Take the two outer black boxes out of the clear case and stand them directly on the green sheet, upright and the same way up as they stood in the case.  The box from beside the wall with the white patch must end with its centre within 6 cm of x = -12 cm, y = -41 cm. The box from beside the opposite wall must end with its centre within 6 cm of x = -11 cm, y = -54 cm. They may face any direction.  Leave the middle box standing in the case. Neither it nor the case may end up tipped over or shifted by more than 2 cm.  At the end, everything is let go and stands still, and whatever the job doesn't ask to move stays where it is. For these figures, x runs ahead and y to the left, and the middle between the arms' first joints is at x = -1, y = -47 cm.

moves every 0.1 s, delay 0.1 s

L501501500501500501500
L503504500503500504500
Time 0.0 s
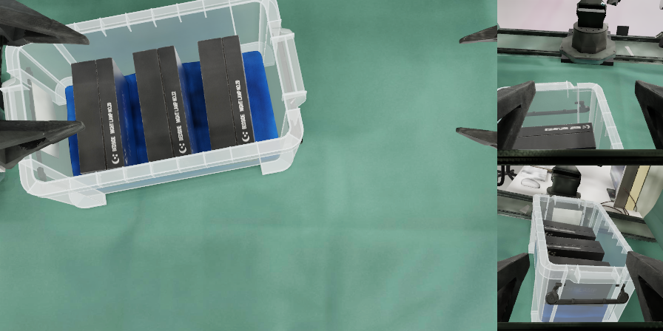C580 R537631287400498497497477597075 L456625289600496506506499400074

L506507501507500507500
L509508502510500511500
L511507502514501514500
L512509503517502517500
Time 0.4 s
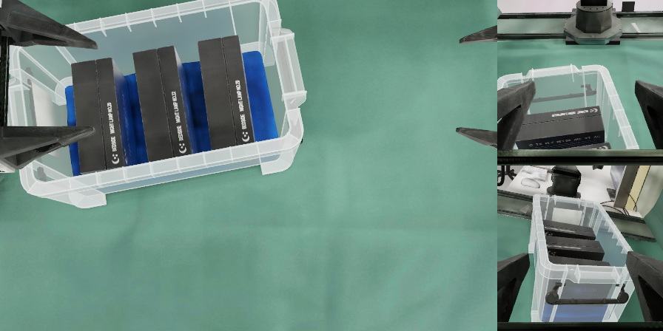C580 R537631287400498497497477597075 L458629289600507505505509401074

L512512503519504520500
L512514504521506522500
L510515504521508524500
L507516504520510526500
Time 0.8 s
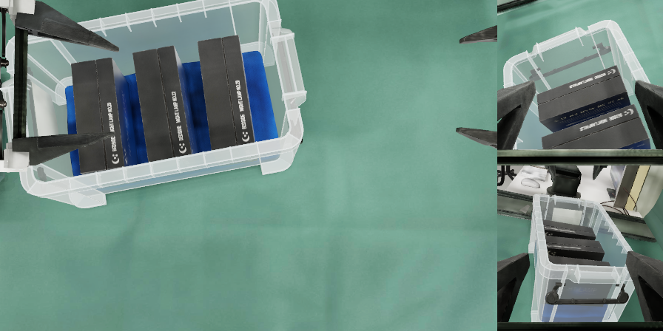C580 R537631287400498497497477597075 L461636289595532503492534406074

L504515505521512527500
L500515506521514529500
L497513506519516529500
L494511506518518529500
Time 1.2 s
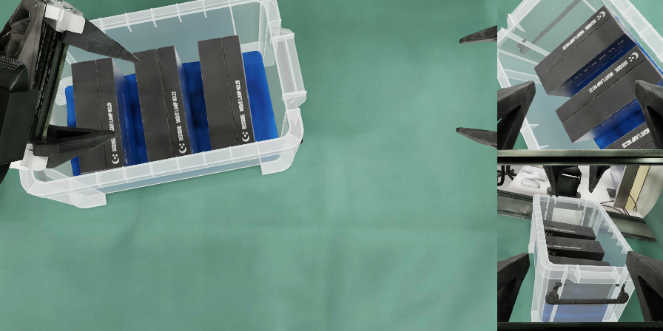C580 R537631287400498497497477597075 L462644290577564501460549423074

L491508506516520528500
L489504506513521528500
L487501505510521527500
L486499505508520525500
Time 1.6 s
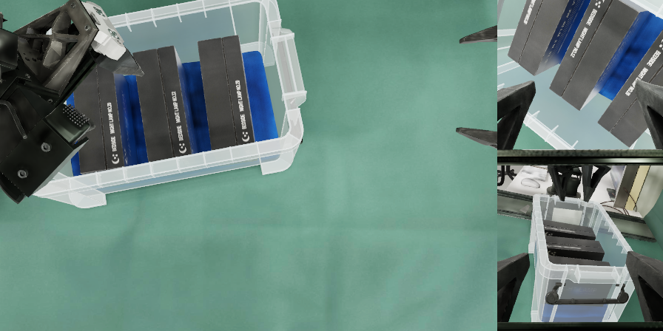C580 R537631287400498497497477597075 L457649292549587499425541449074

L486496504505520523500
L487494504503519522500
L488492504502517519500
L490492503501514516500
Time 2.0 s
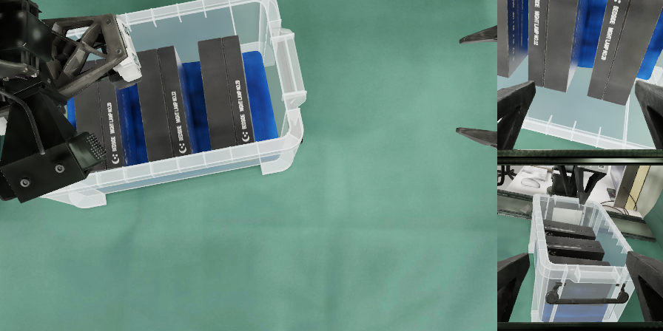C580 R537631287400498497497477597075 L452649293519598496405518474074

L492491502500511513500
L494491502499509509500
L496492502499506505500
L498493502
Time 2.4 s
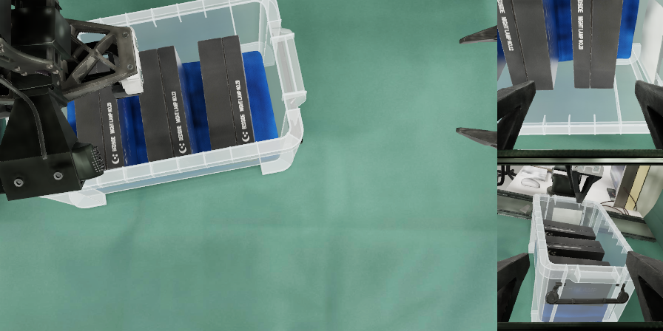C580 R537631287400498497497477597075 L449648293502600495401502489074

L499494502
L501495502
L501494502
L501494502
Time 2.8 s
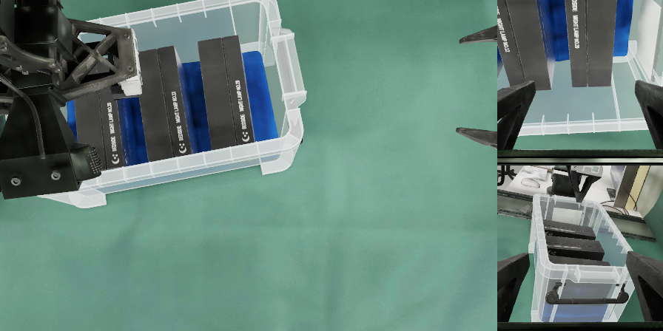C580 R537631287400498497497477597075 L449648293501600495400500490074

L501495501
L500496500
L500497501
hold
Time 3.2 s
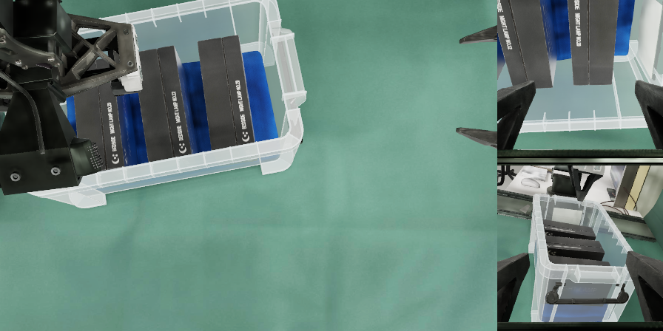C580 R537631287400498497497477597075 L449647294501600494401501490074

hold
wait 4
L497515500
L495530501
L492540502
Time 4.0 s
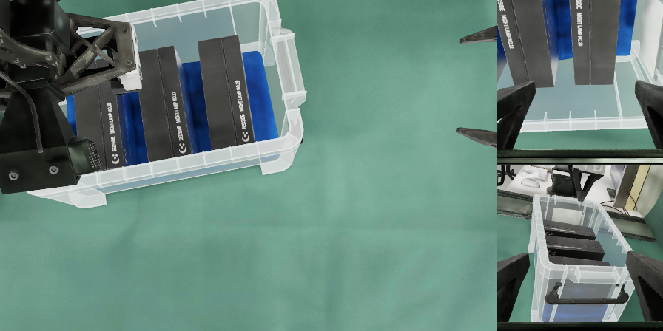C580 R537631287400498497497477597075 L449648294503600494401502490074

L492545501
L494544500
L495537499
L496533500
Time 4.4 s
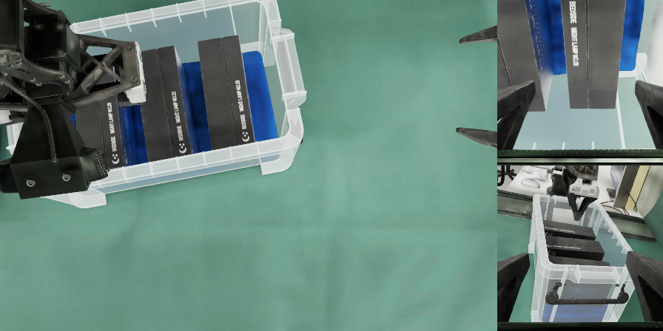C580 R537631287400498497497477597075 L448661295504600495401503490074

L496530500
L495528500500500503500
L495524500500499503500
L494521500
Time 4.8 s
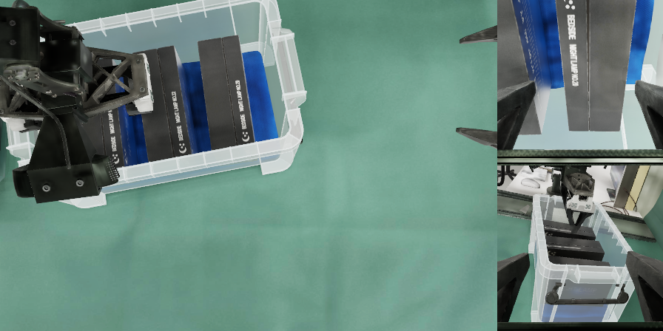C580 R537631287400498497497477597075 L448669295504600495401503490074

L495518500
L494514499
L494513499
L494514499
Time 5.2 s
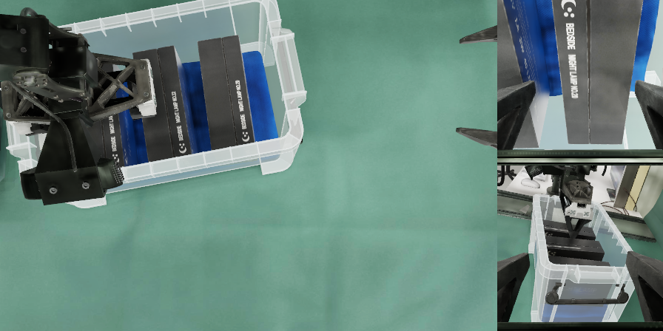C580 R537631287400498497497477597075 L448672295504600495401503490074

L494514499
L494514500500500503488
L494513499500500503488
L494511499500500503493
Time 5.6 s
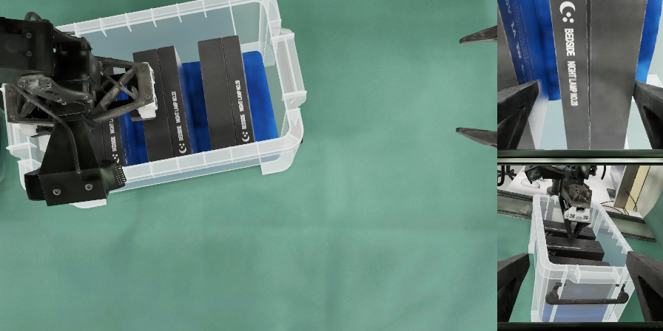C580 R537631287400498497497477597075 L448675295504600495401503490067

L494509500
L494507500
L493507499
L494507499
L494507499
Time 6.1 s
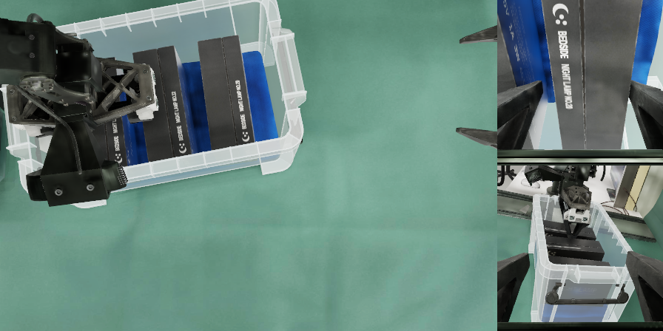C580 R537631287400498497497477597075 L448676294503600494401503490063

L496505500500500502460
L496504500500500502460
L499502500500500501460
L498501500500499500460
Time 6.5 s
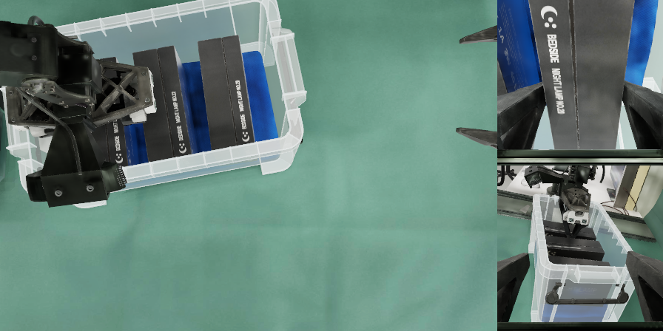C580 R537631287400498497497477597075 L447677294502600494401501490052

L499501499500500500460
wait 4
L499491501
L499480502
L500459503
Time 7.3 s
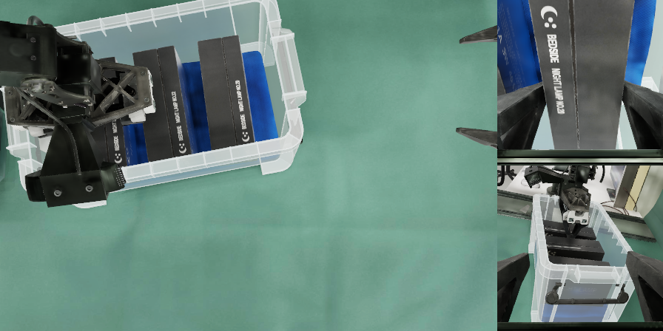C580 R537631287400498497497477597075 L446676294501600494400500490052

L505441503
L505430502500500497490
L505425502500500497490
L505425501500500497490
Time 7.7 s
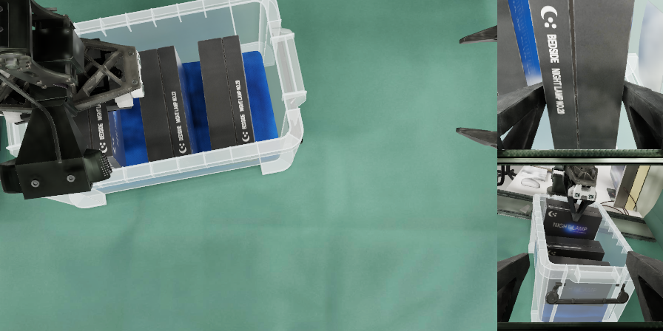C580 R537631287400498497497477597075 L446659295499600494401498490052

L503428502500500497490
L504438498500500497490
L507446494500500497490
L515462483500501497490
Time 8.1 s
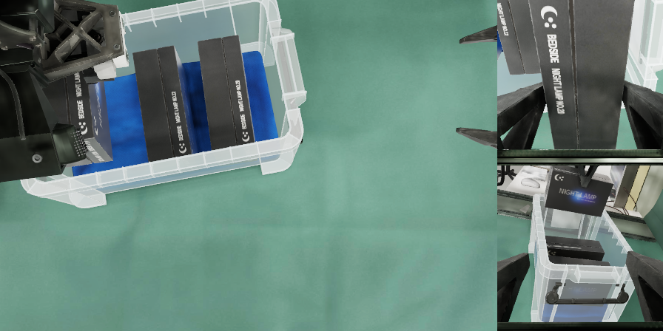C580 R537631287400498497497477597075 L447638295499600494401499489052

L522476473
L520486475500501497490
L521490473500501497490
L524492471
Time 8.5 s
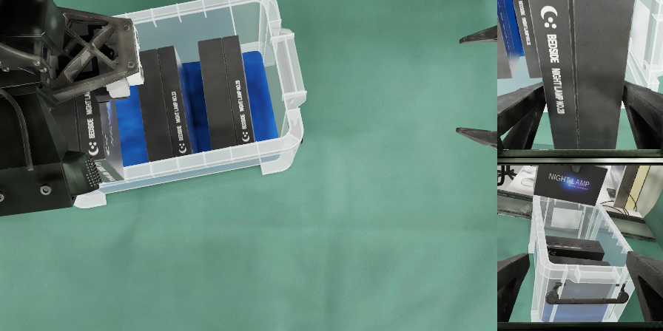C580 R537631287400498497497477597075 L453632288500600495401499489052

L527492465
L520492473
L520492474501501498490
L523492472
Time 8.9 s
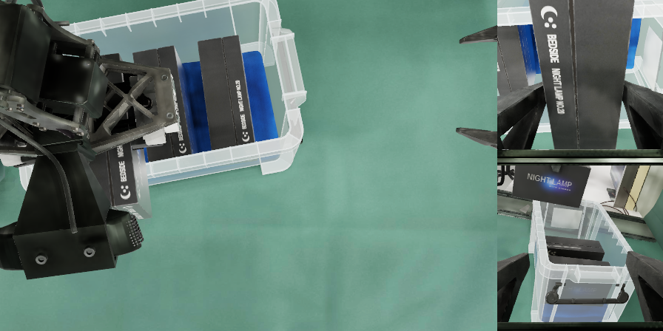C580 R537631287400498497497477597075 L461632278500600495401499489052

L526493465501501498490
L520492472
L521492473501501497490
L523491471501500497490
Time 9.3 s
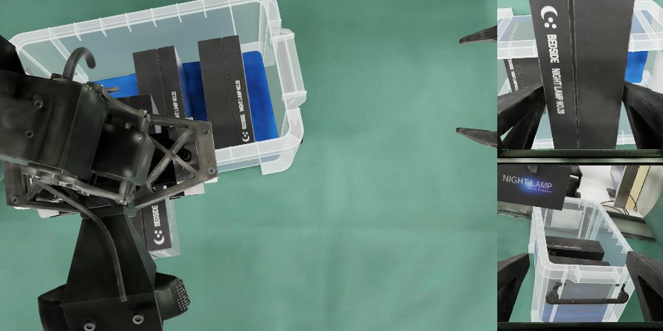C580 R537631287400498497497477597075 L468632269499600497401498489052

L526491466501500497490
L518491472
L518495474
L522499473500500497490
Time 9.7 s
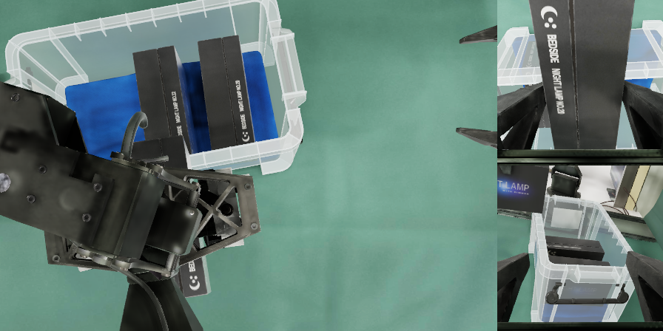C580 R537631287400498497497477597075 L476633259498600499401498489052

L520499475
L516507477500501497490
L515515481500500497490
L512511486500500497490
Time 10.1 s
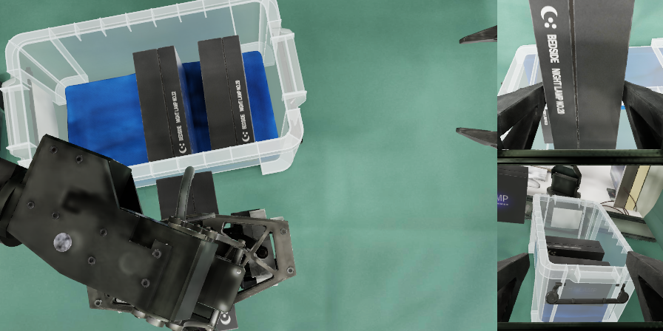C580 R537631287400498497497477597075 L482638252497600501401498488052

L508515492500500496490
L504521497499501496490
L502528499499501497490
L501529501499501497490
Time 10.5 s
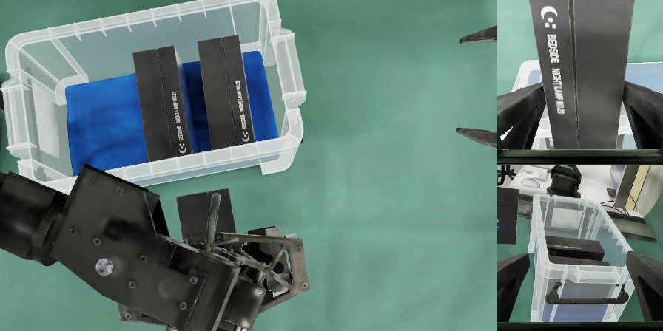C580 R537631287400498497497477597075 L485649250498600501401498488052

L500529502499500497490
L500530504499500497490
L500518505499500497490
L501519505499500497490
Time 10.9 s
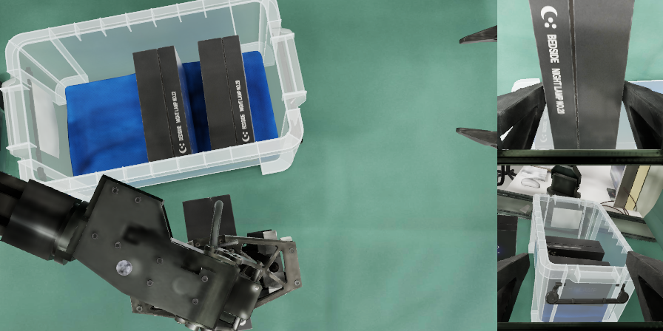C580 R537631287400498497497477597075 L484662250498600501401498489052

L502524506
L502523505499499497490
L502525505
L502527505
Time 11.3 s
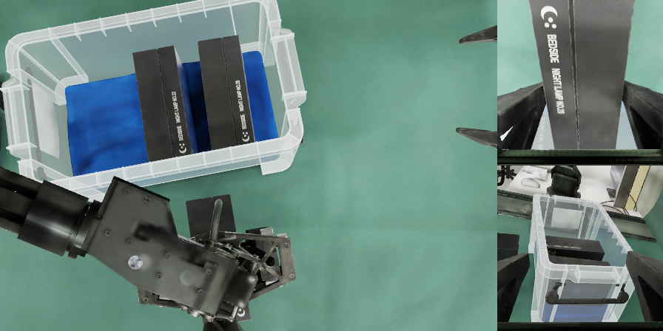C580 R537631287400498497497477597075 L483673252499600501401499489052

L502526505
L502522505
L503513503
L503508503
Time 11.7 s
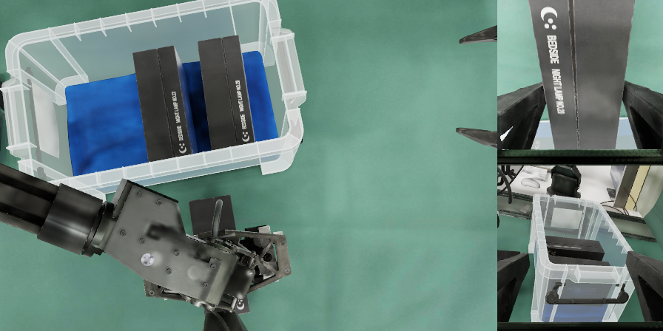C580 R537631287400498497497477597075 L483682253499600501401500489052

L503508503499500499524
L503507503500500499524
L503506503500500499519
L503496501
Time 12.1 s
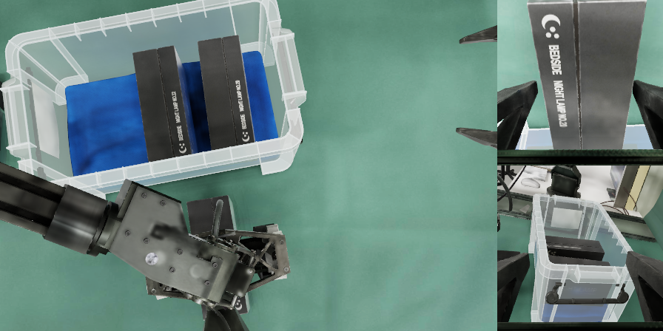C580 R537631287400498497497477597075 L483686253499600501401499489072

L503495501
L503493501
L503494501
L503484501
L502474500
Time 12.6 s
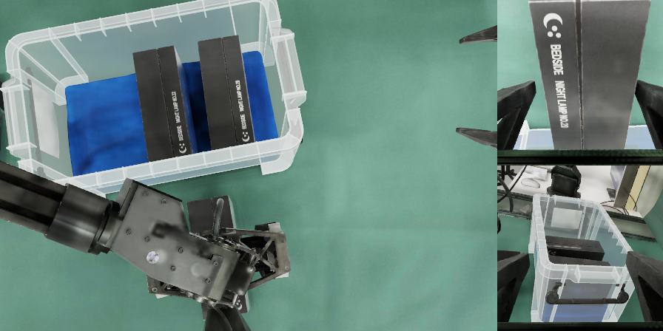C580 R537631287400498497497477597075 L483686253499600501401499489074

L503463499
L504457499
L504454498
L504454498
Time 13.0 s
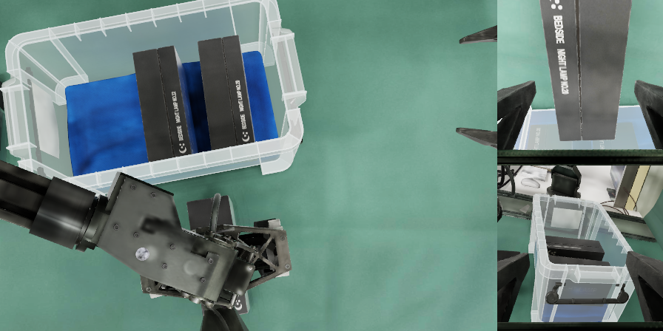C580 R537631287400498497497477597075 L483676254499600502401499489074

L503448498
L503443498
L503457498
L502475498
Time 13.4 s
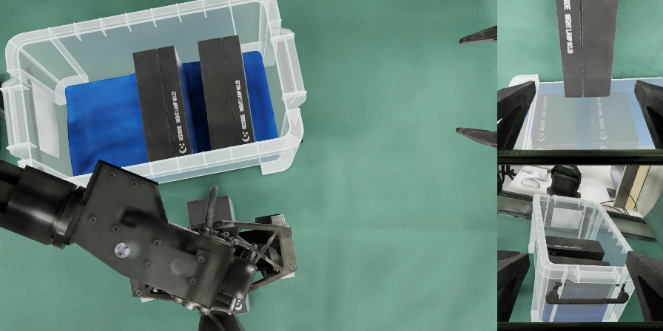C580 R537631287400498497497477597075 L483662254499600502401499489074

L502488498
L502491498
L503491498
L503491498
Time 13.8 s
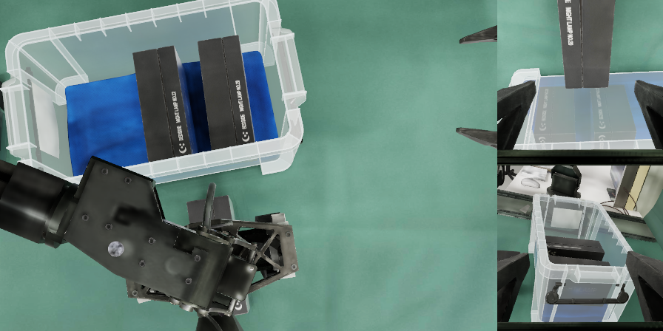C580 R537631287400498497497477597075 L484659254499600502401499489074

L501493498
L501495499
L500498499
hold
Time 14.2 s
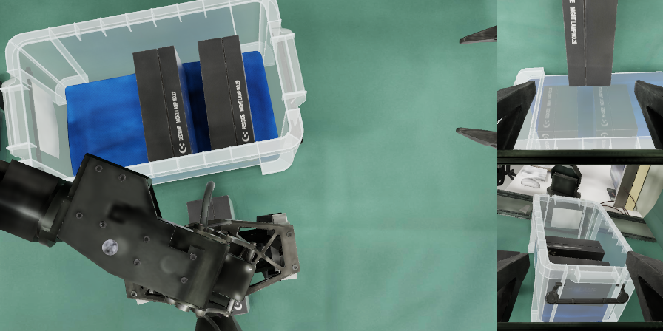C580 R537631287400498497497477597075 L484657253501600501401501489074

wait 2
L503499510
L508496538498500500500
L512492575497500500500
L509491606497498501500
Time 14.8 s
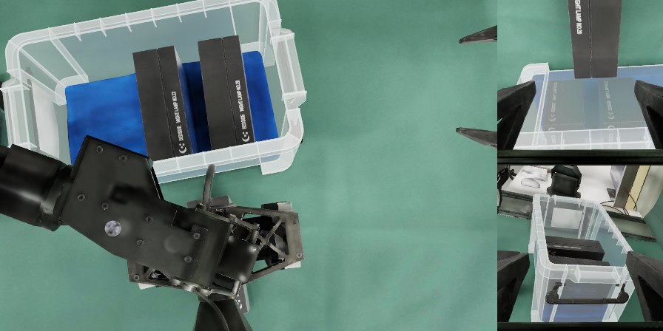C580 R537631287400498497497477597075 L486656260501600499400501492074

L499493616497497501500
L490495601497498500500
L487499567
L491503530
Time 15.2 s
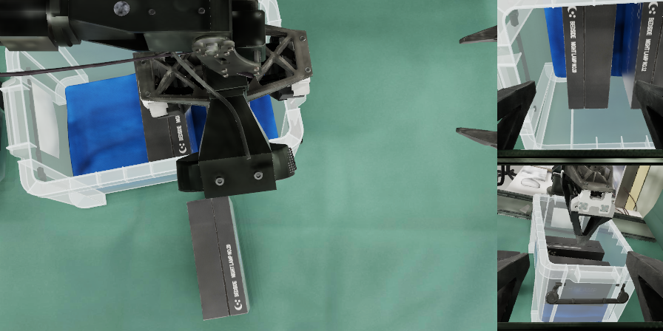C580 R537631287400498497497477597075 L487651298503600496401502490074

L495505505
L497506496
L497506497
L497506497
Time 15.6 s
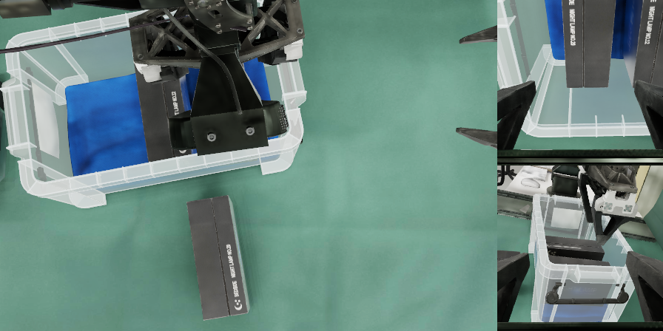C580 R537631287400498497497477597075 L486651303503600495401503489074

L497507497
L498505498
L499504498
L499503498
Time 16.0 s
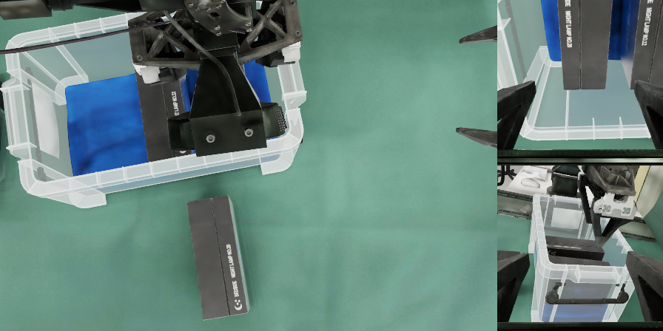C580 R537631287400498497497477597075 L485652302502600495401501489074

L500502499
hold
hold
hold
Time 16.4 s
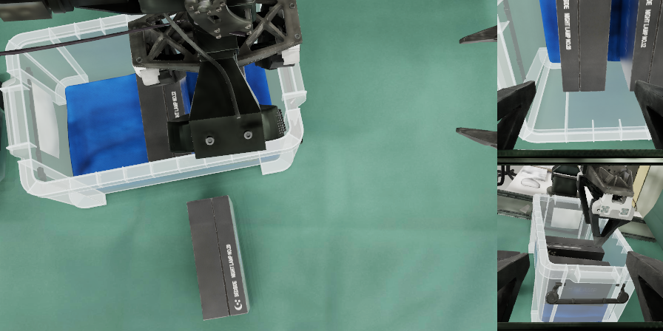C580 R537631287400498497497477597075 L485652302502600495401501490074

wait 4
L500513500
L500525499
L500533499
L499537499
L500536499
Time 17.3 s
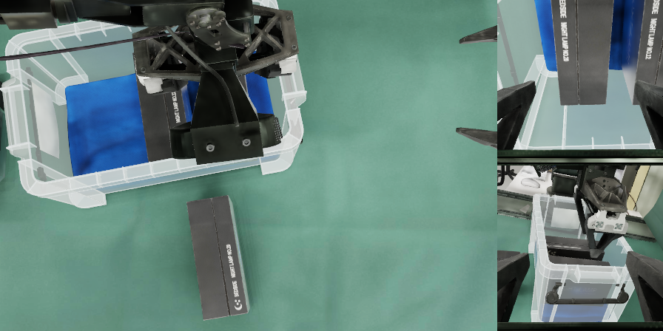C580 R537631287400498497497477597075 L484660302502600495401502490074

L500532499
L500526499
L500521499
L500517499
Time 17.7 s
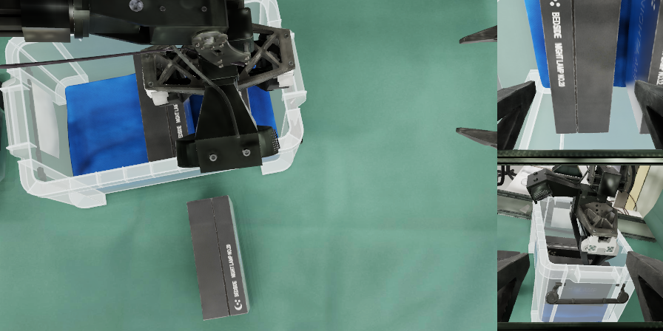C580 R537631287400498497497477597075 L484669302502600495401502490074

L500517499
L500515499
L500514500
L500512500
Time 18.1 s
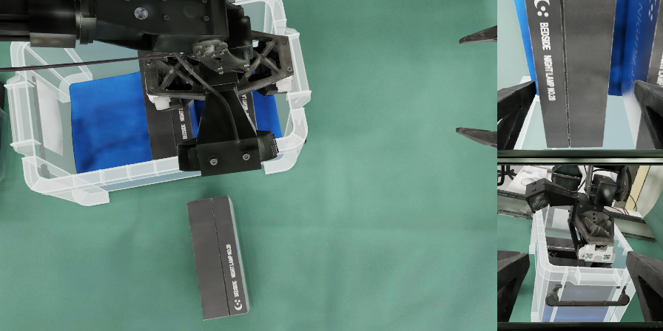C580 R537631287400498497497477597075 L484673302502600495401502490073

L500511500
L499512500500501501489
L499513500500501502489
L498510500500500502493
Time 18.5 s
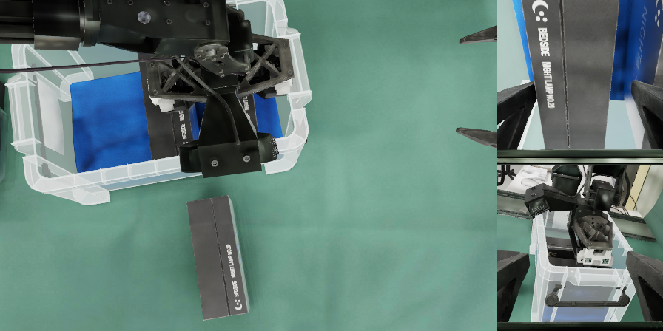C580 R537631287400498497497477597075 L485676302503600495400502490066

L499505500
L498504500
L499504499
L499505500
L498504500
L499504500500500501460
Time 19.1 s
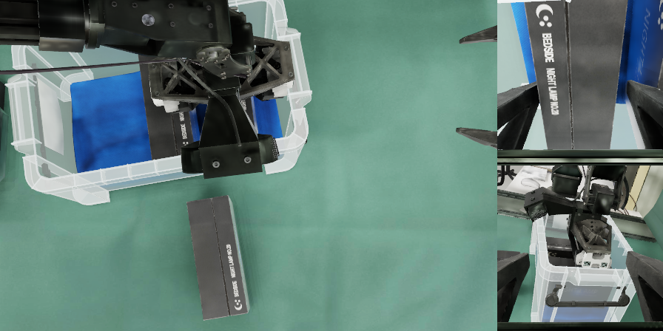C580 R537631287400498497497477597075 L485677302503600495400502491062

L498503500500500501460
L499502499500500501460
L499500500500500500460
L499500500500500500460
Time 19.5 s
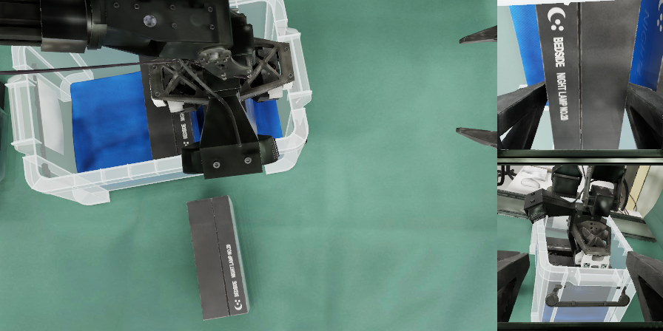C580 R537631287400498497497477597075 L484677302502600495400502491052

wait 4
L499491502
L498482505
L498461506
L503441505
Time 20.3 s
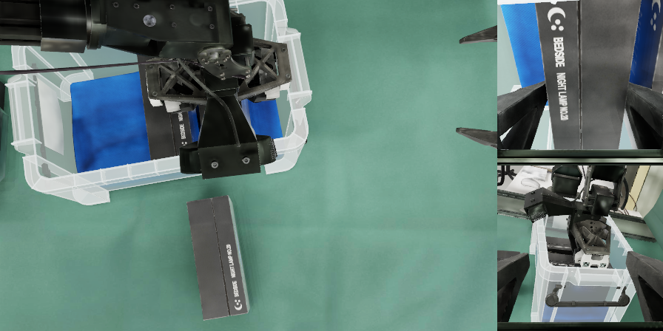C580 R537631287400498497497477597075 L483676301498600494400498491052

L506424506501500495490
L506417505501500494490
L505418505500500495490
L504420505500499495490
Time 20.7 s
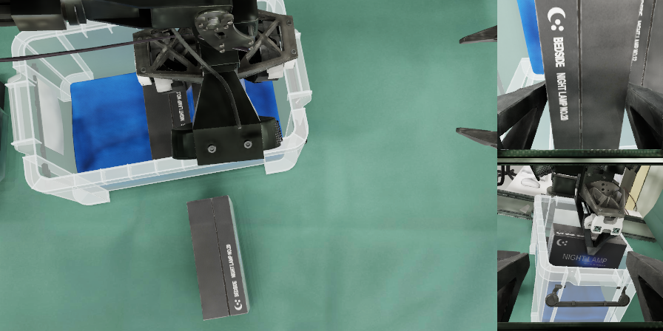C580 R537631287400498497497477597075 L483657302497600494400497491052

L504431503501499495490
L505439499501499495490
L512457486500500495490
L519470474500499496490
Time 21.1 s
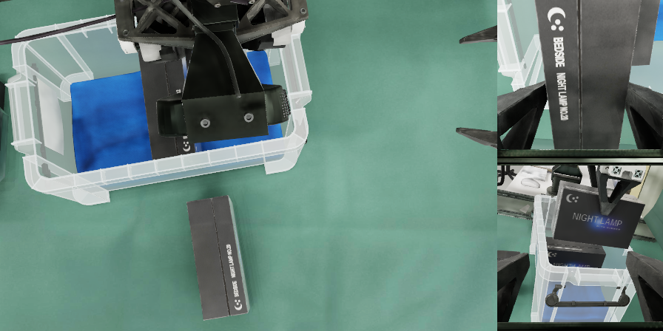C580 R537631287400498497497477597075 L485637302499600494400498490052

L516482476500500497490
L517487473500501496490
L520490471500500495490
L524490467501500495490
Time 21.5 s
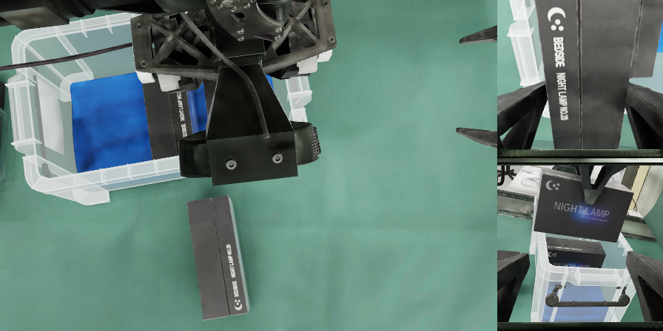C580 R537631287400498497497477597075 L490633293499600495400499490052

L517490474501501495490
L517490474501501493490
L520489473502499490490
L524490468502499489490
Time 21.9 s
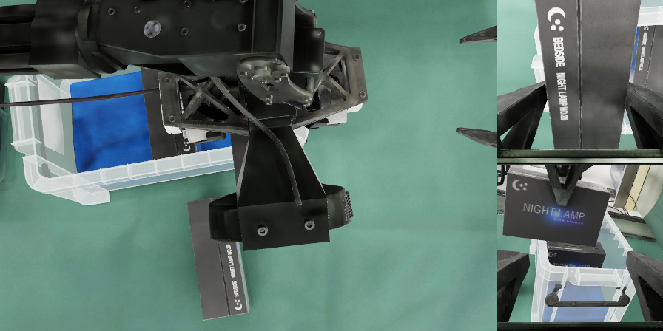C580 R537631287400498497497477597075 L496633283502600496400501491052

L518490472501501491490
L518489472501501490490
L521489471501500489490
L525488467502500488490
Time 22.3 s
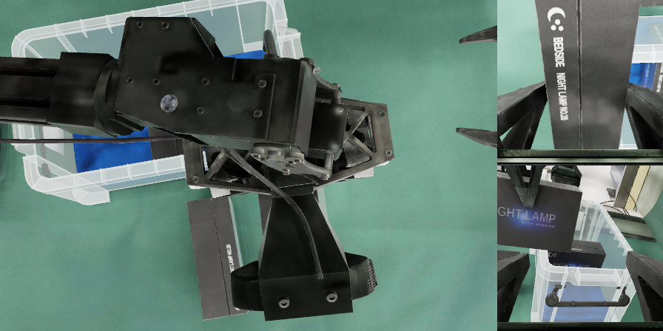C580 R537631287400498497497477597075 L502634273509600498401509492052

L517488474501500491490
L516492475501500490490
L519497475501500488490
L519498478501500489490
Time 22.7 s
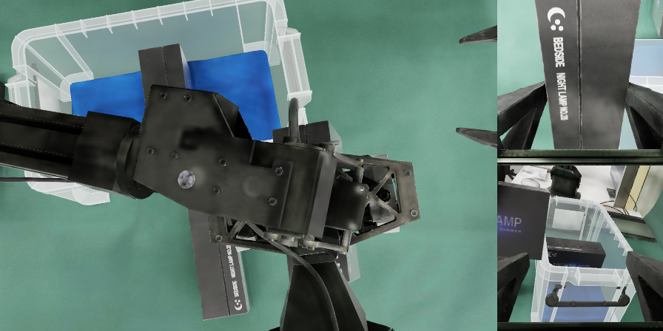C580 R537631287400498497497477597075 L508636263516599501402516493052

L515506480500500492490
L514515483500500496490
L511511490499499497490
L506517498499499501490
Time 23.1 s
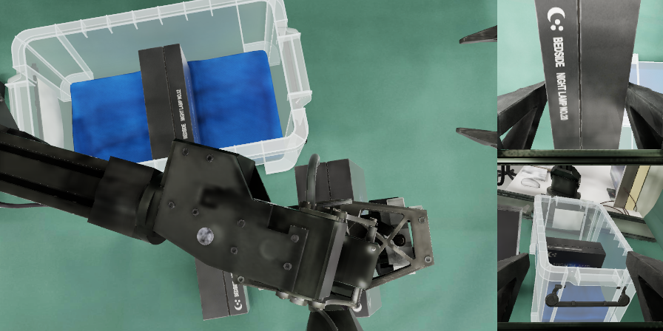C580 R537631287400498497497477597075 L513643256520598502402520494052

L504520501498499502490
L503529504498499504490
L502530506498499505490
L502531510498498505490
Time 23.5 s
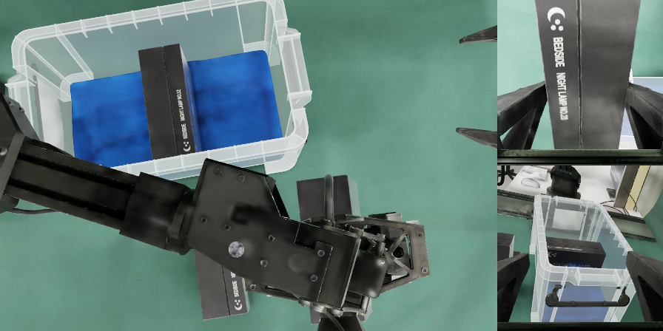C580 R537631287400498497497477597075 L513654254514599501401514495052

L503531511498498505490
L504518510498498503490
L503518508498499503490
L502522508498499504490
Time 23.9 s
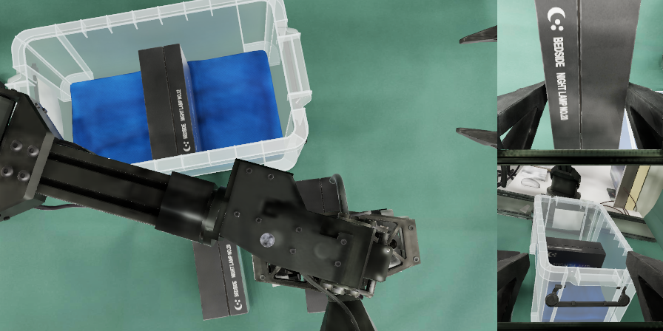C580 R537631287400498497497477597075 L513666256505600500400505493052

L502522507498499504490
L504521508
L504523507
L504522507
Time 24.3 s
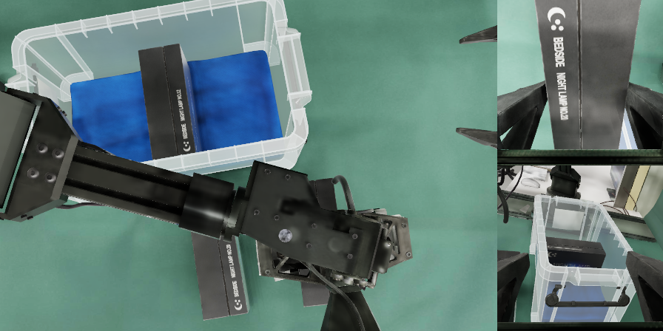C580 R537631287400498497497477597075 L512677257498600500400498493052

L504518507
L504510507
L504508505
L504508506500499498524
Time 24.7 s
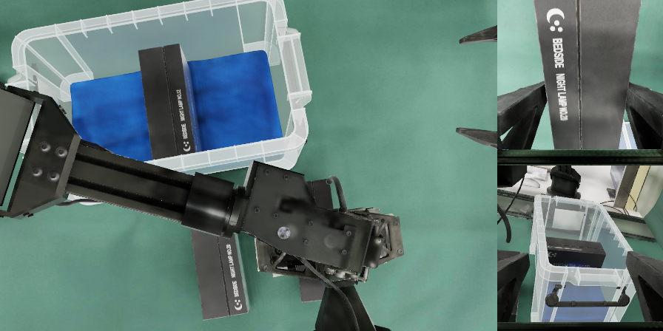C580 R537631287400498497497477597075 L512683258499600499400499493052

L505507505500499499524
L504505506500499499519
L505493504
L505491505
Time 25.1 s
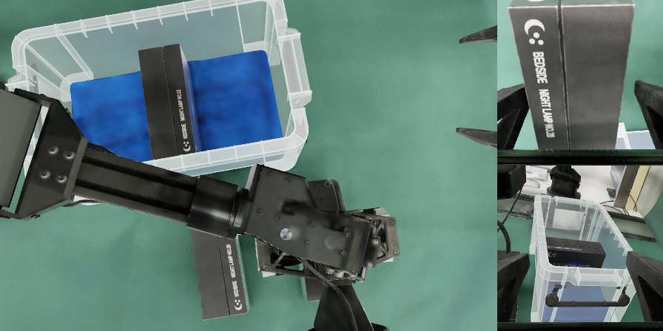C580 R537631287400498497497477597075 L512688258498600500400498493074

L505489505499499497500
L505490504
L504480502
L503470501
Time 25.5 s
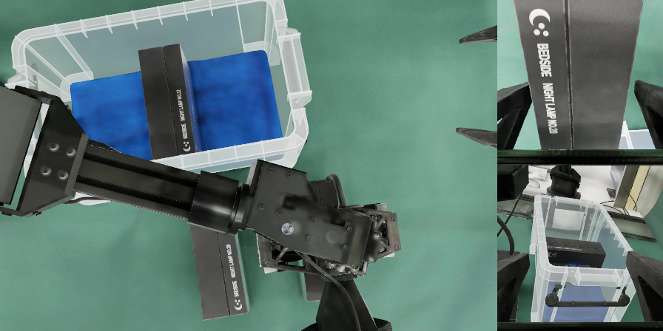C580 R537631287400498497497477597075 L513687260499600499400499492074

L503458499
L503452499
L502454498
L503457499
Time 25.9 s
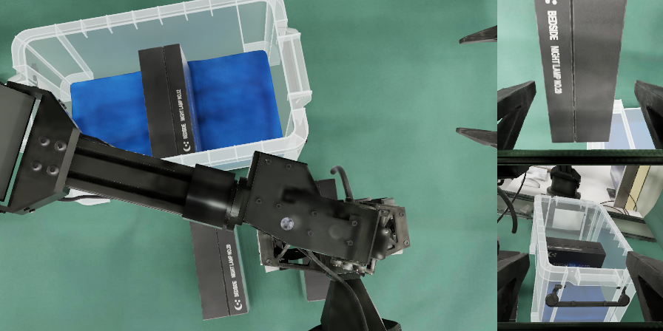C580 R537631287400498497497477597075 L513677260499600499400499491074

L502470499
L502481499
L502490499
L503491498
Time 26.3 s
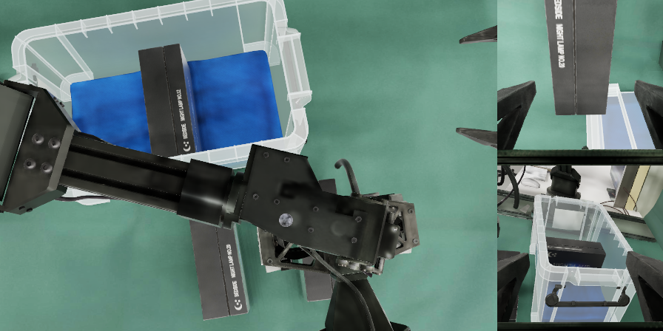C580 R537631287400498497497477597075 L513670260499600499400499491074

L503492498
L502492498
L501494499
L501495499
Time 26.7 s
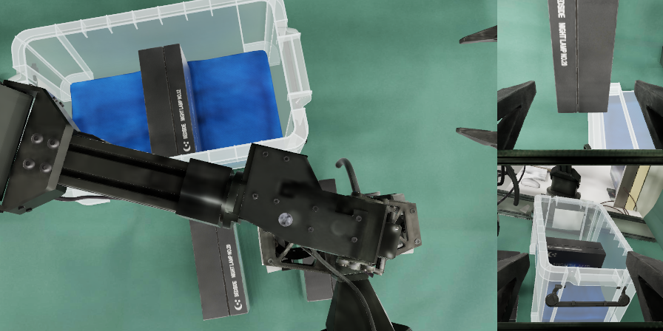C580 R537631287400498497497477597075 L513669260500600499400500492074

L501497499
L501498498
L500499499
hold
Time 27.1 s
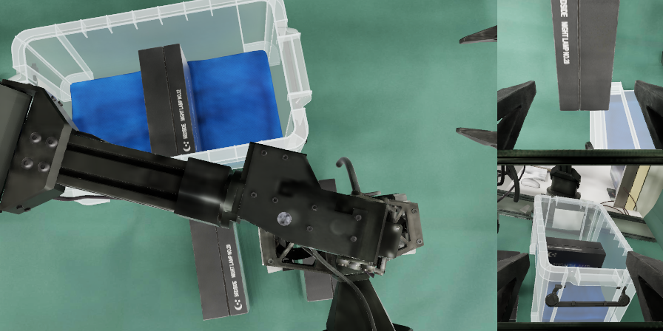C580 R537631287400498497497477597075 L514668260501600499400501492074

hold
hold
hold
hold
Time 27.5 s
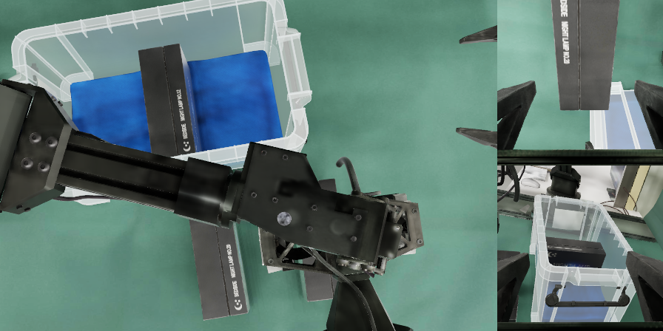C580 R537631287400498497497477597075 L514668260501600499400501492074

hold
hold
hold
hold
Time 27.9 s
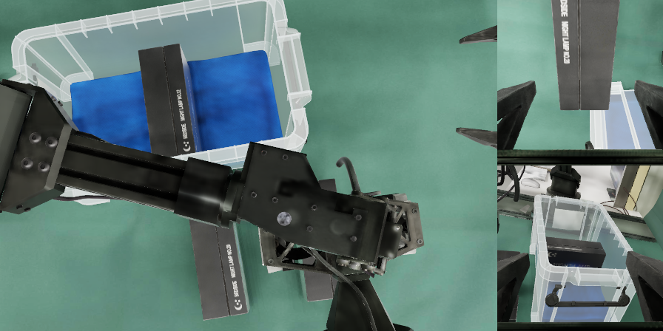C580 R537631287400498497497477597075 L514668260501600499400501492074

hold
hold
hold
hold
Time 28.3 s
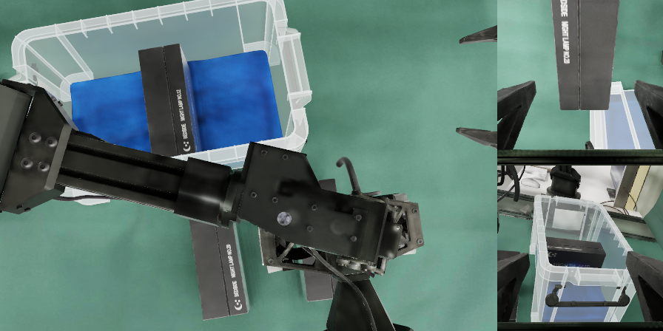C580 R537631287400498497497477597075 L514668260501600499400501492074

done
